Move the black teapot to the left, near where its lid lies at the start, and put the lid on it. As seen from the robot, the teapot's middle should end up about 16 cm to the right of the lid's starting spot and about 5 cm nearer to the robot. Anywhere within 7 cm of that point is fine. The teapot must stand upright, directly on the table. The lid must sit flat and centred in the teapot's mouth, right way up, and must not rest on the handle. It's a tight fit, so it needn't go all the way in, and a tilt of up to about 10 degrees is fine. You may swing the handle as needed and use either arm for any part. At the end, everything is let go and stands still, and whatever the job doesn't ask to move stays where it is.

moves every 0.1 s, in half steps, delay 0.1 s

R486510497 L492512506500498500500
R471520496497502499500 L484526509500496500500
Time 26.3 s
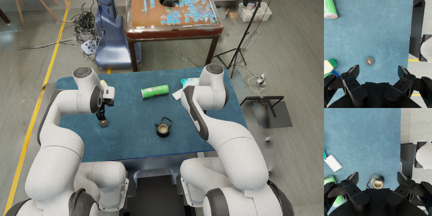C563 R554726360499600497504497400085e560637244 L427724353499600499508499400085e435638236

R448536492496502501491 L470548516500492500490
R426554488493504500491 L456572521498490501490
R416566487491506501492 L451586524496488501491
R413574487491506501494 L446596524494488502492
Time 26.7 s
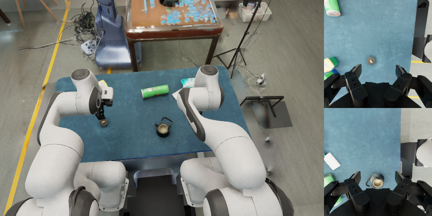C563 R548728359500600496504496400076e560637245 L424728355500600502511502401075e436637237

R413576487489506502494 L444598528494488502493
R413576487489506502495 L444600528494490502492
R432562489492506503500 L454580522494492502500
R433562490492506503493 L456582521494492502491
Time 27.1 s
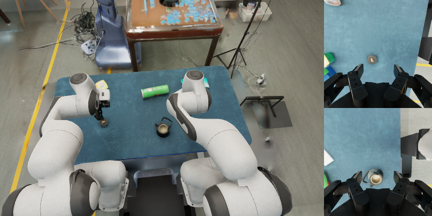C563 R536737358501600493503493400070e559635250 L417740358501600502518502402067e435633247

R432566489491506504493 L454584522495492503491
R423572487489506502494 L450592522495490503492
R435564486491506501500 L458580517495492503500
R435568486489506502492 L460584515495490503491
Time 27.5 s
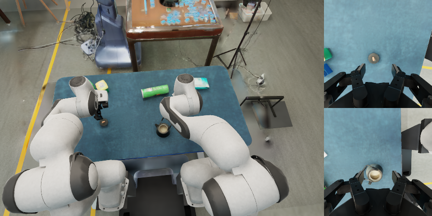C563 R527744356500600491502491400063e558633256 L412749362501600502523502403059e434631257

R432572486489508502492 L458588517495488503490
R428578486489508502493 L456594518495486503491
R439568489489508502500 L463582513494488502500
R443568488488508501493 L469580511494486502493
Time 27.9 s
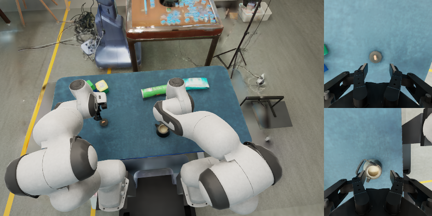C563 R519753355500599489500489401055e556631264 L407759364501600502528502404049e431629267

R447562490487508502493 L473572514494486502493
R449558493488508503494 L476564514497484502493
R451552495488508503500 L479558515496486501500
R462538497489506502500 L482546512496490501500
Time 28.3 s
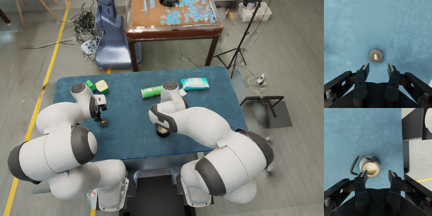C563 R513760353500599485498485401048e553630273 L404767365501600502533501406042e429630276

R467534498491506501500 L483540511496490501495
R470530499492506503500 L486538512497490499495
R472530498492506503500 L488536511497490499495
R473530496492506503500 L490536510497492499500
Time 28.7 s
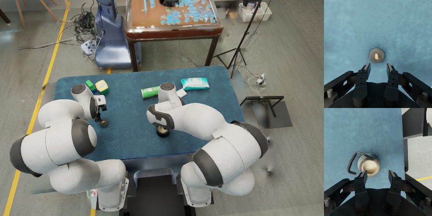C563 R510764353500598482497482402048e552630279 L403771366500600501536501407037e428630281

R473528496492506503500 L491536508497492499500
R473528496492506503495 L491536508497490499500
R473528496492506503495 L491536508497490499500
R475524495494506502495 L491532508497492499500
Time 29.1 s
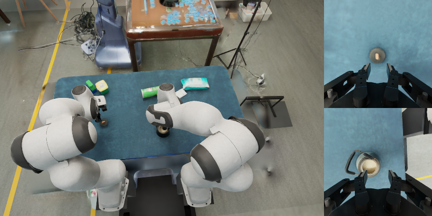C563 R509767353500598481496481402045e551630282 L402773366500600501538501408037e428630284

R478520496494506502500 L493528507497492499500
R481516496494504502500 L495524506497494499500
R483512497497504502500 L495520506
R484510499497504502500 L495520506
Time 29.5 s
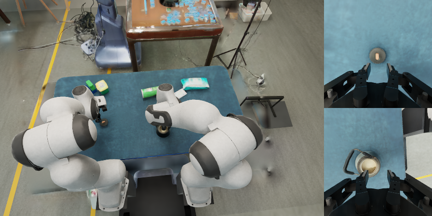C563 R508768353500598479496480402043e550630284 L402775366500600501540501408037e427631286

R484510499497504502500 L495518506
R486510497 L496518505
R490508500 L498514504
R494506499 L501508504
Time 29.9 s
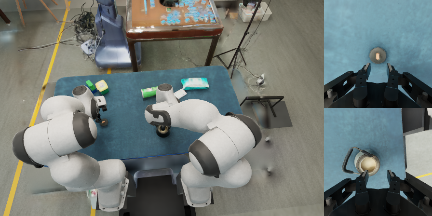C563 R506769352499598479495479402043e550630285 L401776366500600500541500409037e427631288

L501502502
hold
L503494501
R503496501 L502494499
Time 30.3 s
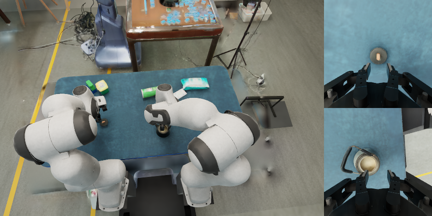C563 R506770353499597478494478403043e549630287 L401778367500600499542500409037e426632290

R503496501 L503496498
R503496501 L503496498
R502496499 L503496498
R502496499 L503496498
R502496499 L503496498
R502496499 L503496498
R502498499 L501496497
R502498499 L501496497
R502498499 L501496497
R505510497 L502510499
R505526494 L503524501502498499500
R507550488 L504548502502496499500
R509570484 L504568502500494500500
R508572483 L504570502
R504572481 L502572503
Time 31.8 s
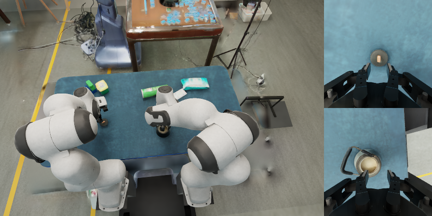C563 R506774352498598480494480402043e549630289 L402780368500600502544502410037e426632292

R501566484 L501566504
R500558486 L500556507
R498552487 L498548508
R499546488 L497542509
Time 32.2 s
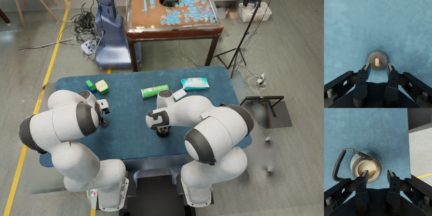C563 R507781351498598479493479402043e547632295 L402787367500600501545501411037e425634298

R499542488 L495538511
R500534490 L495534511
R500532490 L495534511
R502532489 L495534511
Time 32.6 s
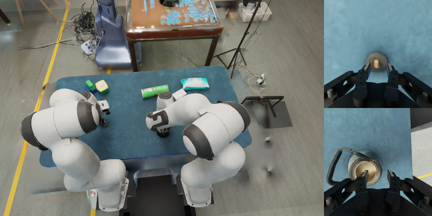C563 R507784350498598479493478403043e546633298 L403789367500600501545501411037e425635301

R502530489 L495532511
R502530489 L493532512
R502528489 L493532512
R502524492 L493528512
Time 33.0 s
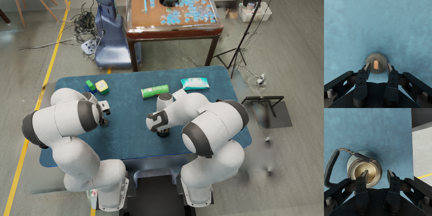C563 R506786349498598479493478403043e545633300 L403791367500600501545501411037e424636302

R502522492 L494526509
R502520492 L494524509
R503518493 L494524509
R503518493 L494522509
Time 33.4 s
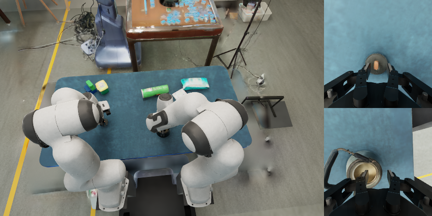C563 R506787349498598478493478403043e545633301 L403791367500600501546501411037e424637304

R503516493 L494522509
R502512496 L495516506
R502508499 L496510505
L497502502
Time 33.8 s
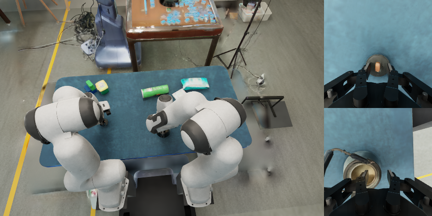C563 R506789348498597478494478403043e545634302 L402794368500600500545500411037e424638307

R502498503 L500496500
R502496503 L501494497
R502496503 L501496497
R501496504 L501496497
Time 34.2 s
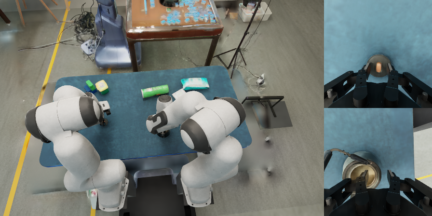C563 R507790348499597478494478403043e544634303 L402795368500600500544500410037e423638308

R501496504 L501496497
R501496504 L502496496
R499496503 L502496496
R499496503 L502496496
R501496502 L502496496
R501496502500500500460 L502496496500500500463
R501498502500500500460 L502496496500500500463
R503498501500500500460 L502496496500500500464
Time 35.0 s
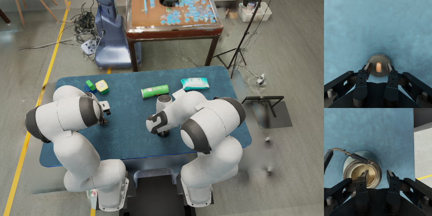C563 R506790348499598478494478403033e544634303 L402795368500600500544500410028e423638308

R503498501500500500475 L504496495499500498479
R502498499500500500484 L503496493499500498489
R502498499500500500484 L503496493499500498489
R502498499500500500484 L503496493500500500489
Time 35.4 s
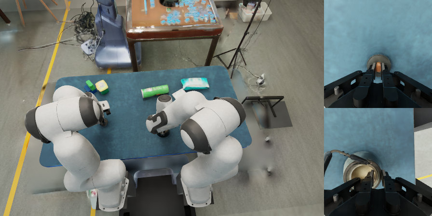C563 R506789349499598478494478403016e544634303 L402794369500600500544500410011e423638307

L503496493
L503496493
L503496493
L503496493
L503496493
L502496496
L502496499
L501496502
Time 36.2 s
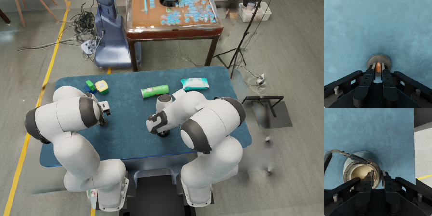C563 R506789349499598478494478403016e545634303 L402794368500600500544500410011e423638307

L499496503
L499496506
R502482499 L499480503
R500468500 L499464503
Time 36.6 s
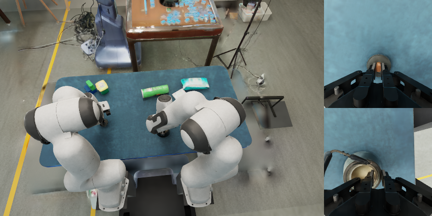C563 R506789348499598478494478403016e545634302 L402794368500600501544500410011e424638306

R474444501 L500430500
R446428506 L501398497
R415440507 L499396496
R391460507 L498406494
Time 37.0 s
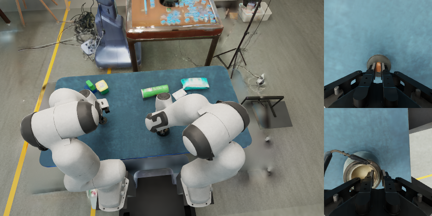C563 R505783349500598478494478403016e546632297 L402786369501600501544500410011e425635299

R377482504 L499424491
R402500502 L500456490
R403510503494502502490 L499474491
R401516507494502502490 L497484492
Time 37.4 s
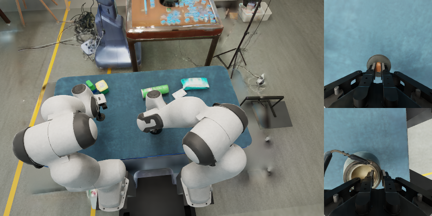C563 R492777349499598481495481402016e544632295 L402774369501600502543501410011e427631287

R389518511494502502490 L497484495495498503490
R406520511494500502490 L497488495
R400520510494500502490 L496490498
R396520511493500500490 L494494499
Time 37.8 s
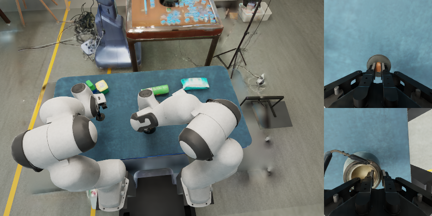C563 R481777350499598480494480402016e541634299 L403772368501600501543501410011e428631284

R386518510 L494498499
R401518507 L494498499
R396518508 L494498499
R394520507 L496498501
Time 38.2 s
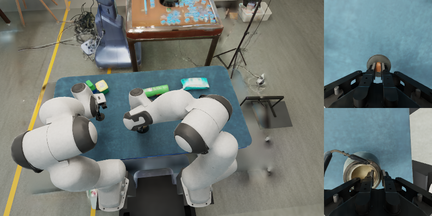C563 R470777351499598480494479402016e537636305 L402771368501600501543500410011e428630284

R385520509 L497498502
R404520505 L498498504
R400524506 L499498506
R402528506 L498498504
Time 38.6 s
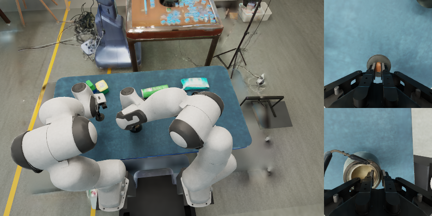C563 R459777352499598479494479402016e533640309 L402771367500600500544500410011e428630284

R405530507 L499500503
R414540505
R430550504
R445554504
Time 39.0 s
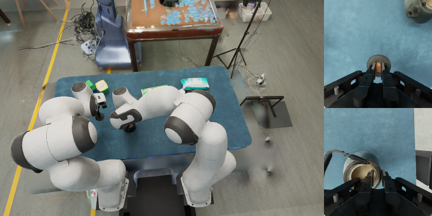C563 R449778352499598479494479402016e529643314 L402771368500600500544500410011e428630284

R459548504
R466546507
R470542506
R472540505
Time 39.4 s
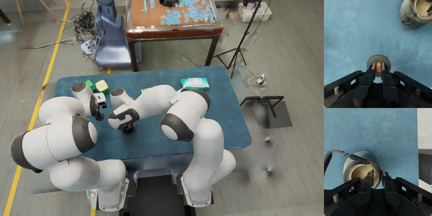C563 R446782352499597477494477403016e526647317 L402771368500600500544500410011e428630284

R472536505
R471536503
R471538503
R471538503
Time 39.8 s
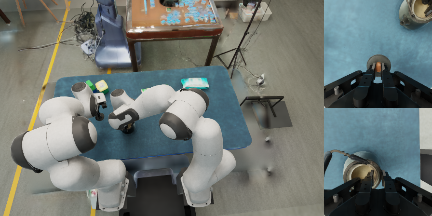C563 R446784352500597477494477403016e525648318 L402771368500600500544500410011e428630284

R473536504
R473532504
R473528504
R473526504
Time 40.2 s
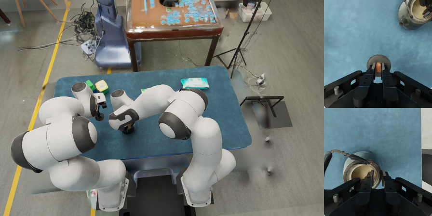C563 R446786352500597477494477403016e524649319 L402771368500600500544500410011e428630284

R473524504
R475522503
R484518501
R491510501
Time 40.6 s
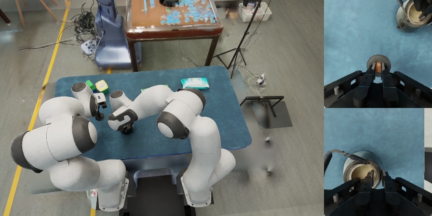C563 R443788352499597477494477403016e523650320 L402771368500600500544500410011e428630284

hold
hold
R504498499
R504498499
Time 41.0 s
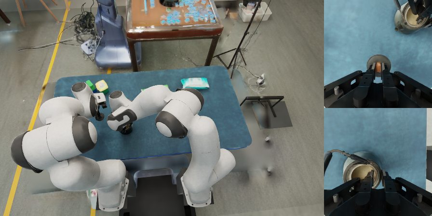C563 R442789353499597477494477403016e521652321 L402771368500600500544500410011e428630284

R504498499
R504498499
R504498499
R504498499
R504498499
R504498499
R504498499500498500526
R504498499500498500526
R504498499500498500526
R503498498500500500516
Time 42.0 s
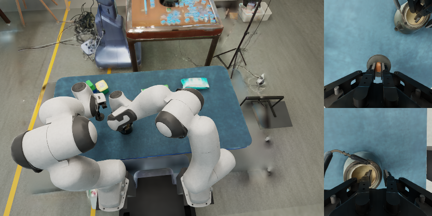C563 R442789353499597478494477403033e521651321 L402771368500600500544500410011e428630284

R503498498
R503498498
R505500497
R505500497
R505500497
R505500497
R503500498
hold
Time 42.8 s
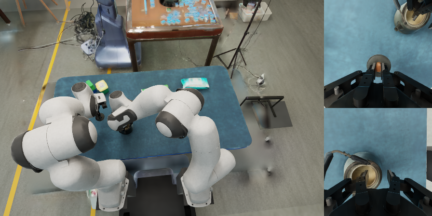C563 R442789353499597478494478403042e522651321 L402771368500600500544500410011e428630284

R501484502
R500468507
R501440512
R501416516
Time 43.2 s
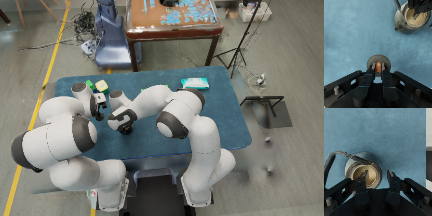C563 R443787354499598478494478403042e523650320 L402771368500600500544500410011e428630284

R499414516
R512412514499498503500 L509500496
R524416510499496503500 L520500494
R533424506499496503500 L525500490
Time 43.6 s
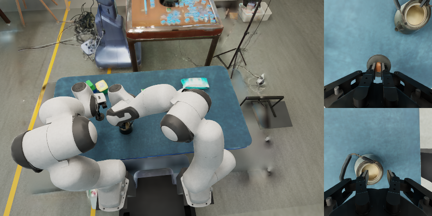C563 R445776358501598481494481402042e527645315 L402771368500600500544500410011e428630284

R555444499501496504500 L544500482
R570460493503494505500 L559498477
R584472488503492505500 L572496470
R563482486503494505500 L558490472
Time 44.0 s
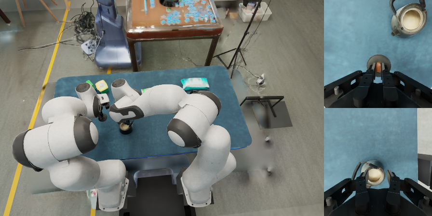C563 R454767361502599484498484401042e533640309 L408773367500600499544499410011e429630284

R563484489505496507500 L561484468
R564484490506496508500 L563480464
R573482494507494507500 L572480463
R557484495506496508500 L560480467
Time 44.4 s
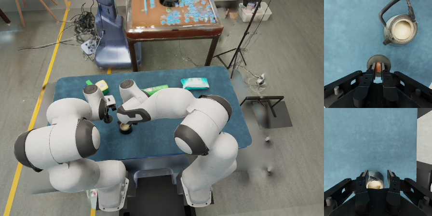C563 R466765360503599488502488401042e538635302 L417774365500600498543498410011e431630282

R563482496507496507500 L555480467
R567480498508494509500 L553482468503496498490
R575480500510494508500 L555482467505496497490
R558482499507496507500 L544484472505496497490
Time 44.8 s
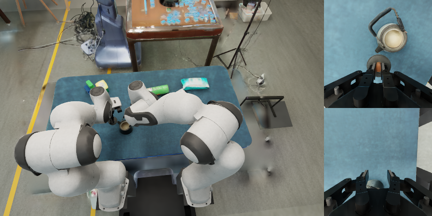C563 R477763361503600492506492400042e543632295 L424773362499600498543499410011e432630279

R553482500507496507500 L541484475505496497490
R545484498506496508500 L536484475505496497490
R539486500506496508500 L535484476502496496490
R532488500506498508500 L531484479502496496490
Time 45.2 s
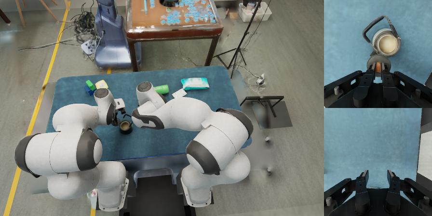C563 R488761361503600496509496400042e547631287 L429773360499600499542499409011e433629276

R526488502505498507500 L527484479502494496490
R520490501503498508500 L523484480502494496490
R514490503503498508500 L523484480502494496490
R511492502503500508500 L520484479502496496490
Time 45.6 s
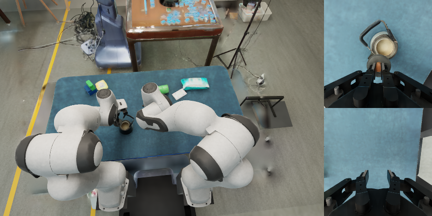C563 R493760361503600498511498401042e549630283 L432773359499600499543499409011e434629276

R507492503503500508500 L518484480502496496490
R507492503501500509500 L518484480502496496490
R507492503500500507500 L520484479503494498490
R505492504500500507500 L520484479503494498490
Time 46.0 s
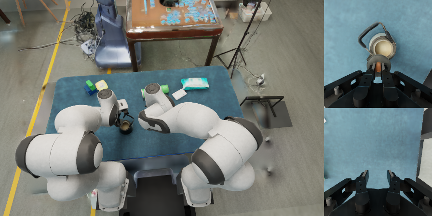C563 R496760361503600500512499401042e550630281 L434773359499600499542499409011e434629275

R501492504500500507500 L516484481502496496490
R495494503500500507500 L513484484502496496490
R491494504500500507500 L509484484502496496490
R488494503500500507500 L509486484502496496490
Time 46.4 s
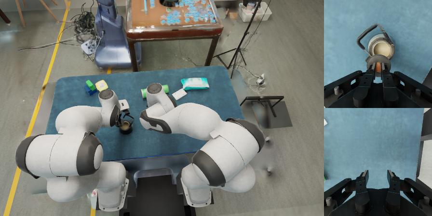C563 R498759361503600500512500401042e551630280 L435773358499600499543499410011e434629274

R488496503500502507500 L509486484502496496490
R488496503500502507500 L507486485
R489496502500502507500 L504488488
R494496502 L502490492
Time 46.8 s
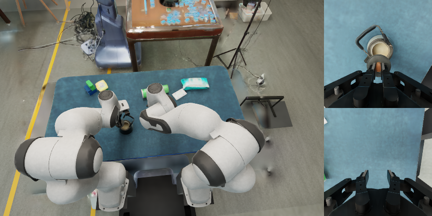C563 R497759362501600500512500401042e551630279 L436772357500600500544500410011e434629272

L499494496
hold
L499502503
L498504504
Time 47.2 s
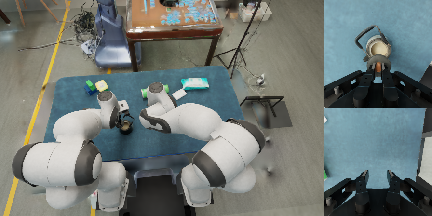C563 R497759362500600500511500401042e551630279 L436770356500600500545500411011e435629269

L498506504
L498506504
L498506504
L498506504
L499506503
L501506504
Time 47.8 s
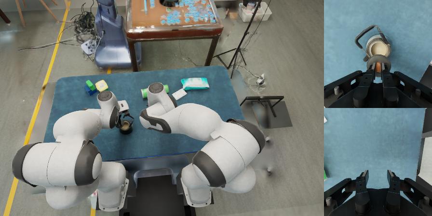C563 R497759362500600500511500401042e551630279 L436770356500600500544500410011e435629269

L501506504
L501506504
L501504504
L501502504
L500500507
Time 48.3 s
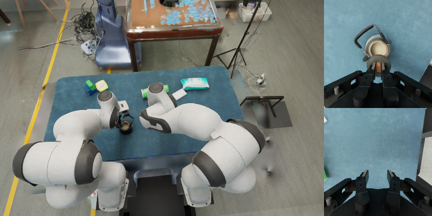C563 R497759362500600500511500401042e551630279 L436771356500600500544499410011e434629269

L499500506
L501500504
L510506508
L521514510
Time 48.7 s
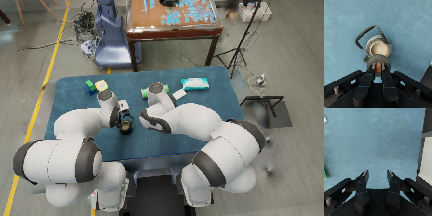C563 R497759362500600500511500401042e551630279 L436771357500600499544499410011e434629271

L529524514
L535530515
L533532513
L526524509
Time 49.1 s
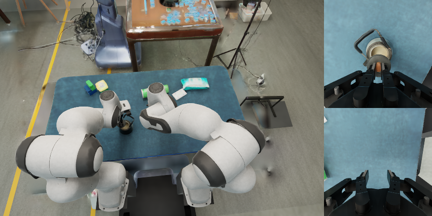C563 R497759362500600500511500401042e551630279 L439774358501600500542499409011e435629275

L520520508
L515516507503494501490
L513516505503494501490
L511518502503494501490
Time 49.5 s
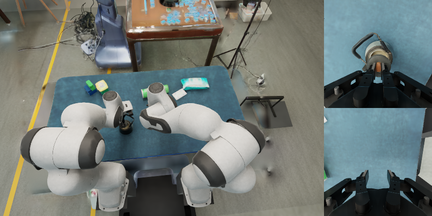C563 R497759362500600500511500401042e551630279 L440777359501600499542499409011e435630280

L510518500501494502490
L510516500501494502490
L510512500
L509508503
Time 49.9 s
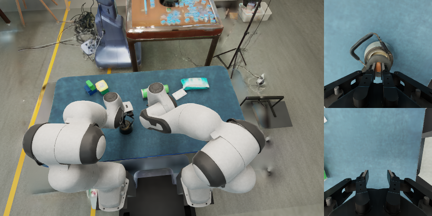C563 R497759362500600500511500401042e551630279 L441780359501600499543498410011e435630283

L508502504
L507500503
L507498503
L507498503
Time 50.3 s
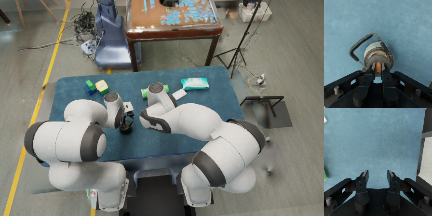C563 R497759362500600500511500401042e551630279 L441781359501600499543498410011e435630285

L506498501
hold
hold
L496500498
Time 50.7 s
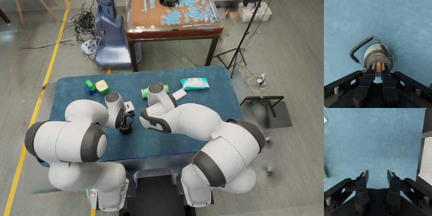C563 R497759362500600500511500401042e551630279 L442780360501600500545499411011e435630285

L493500497
L495500496
L495500496
L495500496
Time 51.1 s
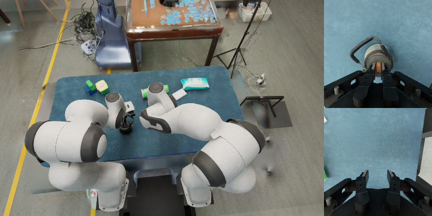C563 R497759362500600500511500401042e551630279 L442780360501600500545499410011e435630285

L495502496
L496506498
L498508497
L499510498
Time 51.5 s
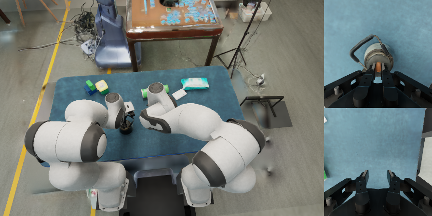C563 R497759362500600500511500401042e551630279 L442781359500600500545500410011e435630285

L500512500
L501512502
L501510502
L501508502
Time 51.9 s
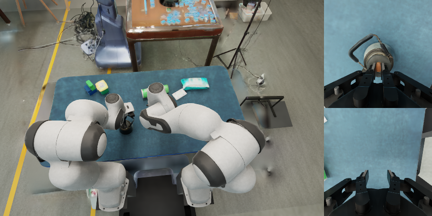C563 R497759362500600500511500401042e551630279 L442782359500600500544500410011e435631285

L501506502
L501504502
L501504502
hold
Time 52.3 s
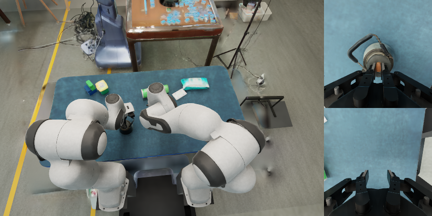C563 R497759362500600500511500401042e551630279 L442782359500600500544500410011e435631286

hold
hold
hold
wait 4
L499500503500500500525
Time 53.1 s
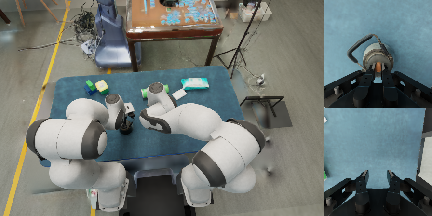C563 R497759362500600500511500401042e551630279 L442783359500600500545500410011e435631287

L501500502500500500525
L500498500500500500525
L500500500500500500515
hold
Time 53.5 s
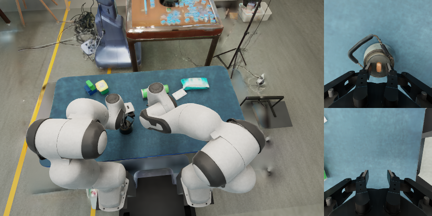C563 R497759362500600500511500401042e551630279 L442783359500600500545500410034e435631287

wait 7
L499488498
L499478498
L498452497
L494428495
L483408490
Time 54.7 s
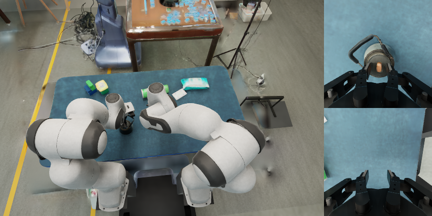C563 R497759362500600500511500401042e551630279 L442782360500600499545499410036e435631285

L472396483
L466402475
L465414470
L472436470503504498500
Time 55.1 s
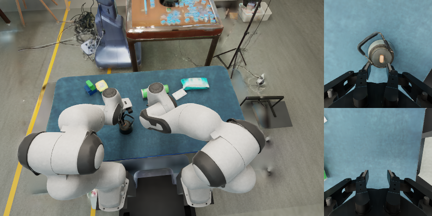C563 R497759362500600500511500401042e551630279 L439771360499600499546499411036e435629275

L481454469503506498500
L490470471503506498500
L495480472501506497500
L497484475501506497500
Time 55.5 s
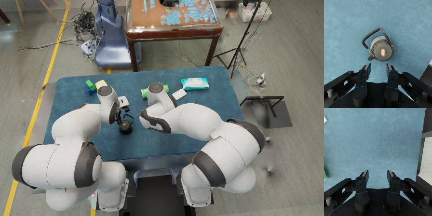C563 R497759362500600500511500401042e551630279 L436766359499600500547500412036e435629267

L499484477501506497500
L498484479501506497500
L498484479501506497500
L499484481
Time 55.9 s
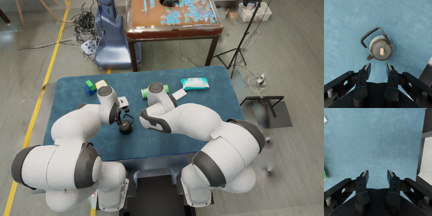C563 R497759362500600500511500401042e551630279 L435766358499600499546499411036e435629266

L502484489
L504486495
L506492498
L507498503
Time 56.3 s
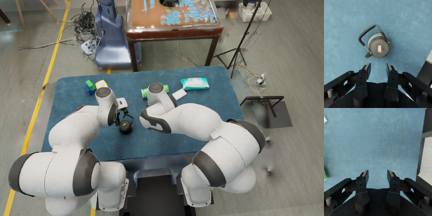C563 R497759362500600500511500401042e551630279 L435764356499600500544500410036e435630262

L507502503
L505504504
L505504504
L505504504
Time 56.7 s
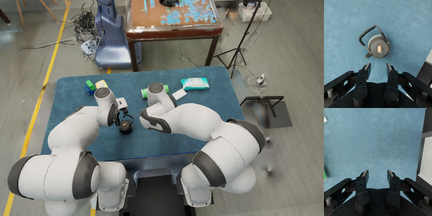C563 R497759362500600500511500401042e551630279 L435763356500600500544500410036e435630261

L505504504
L502504503
L502504503
L501504504
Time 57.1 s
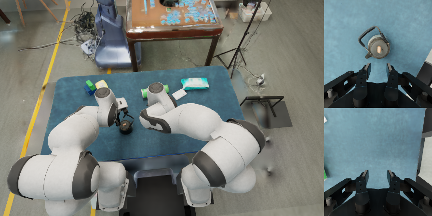C563 R497759362500600500511500401042e551630279 L435763356500600500544500410036e435630261

L501504504
L501504504
L501504504
L501504504
L501504504
L501502504
L501500504
hold
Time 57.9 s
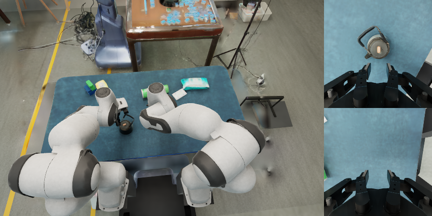C563 R497759362500600500511500401042e551630279 L436764356500600499544499410036e435630262

hold
hold
hold
hold
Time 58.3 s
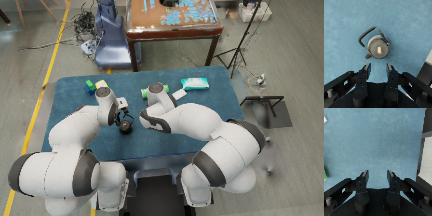C563 R497759362500600500511500401042e551630279 L436764356500600499544499410036e435630262

done
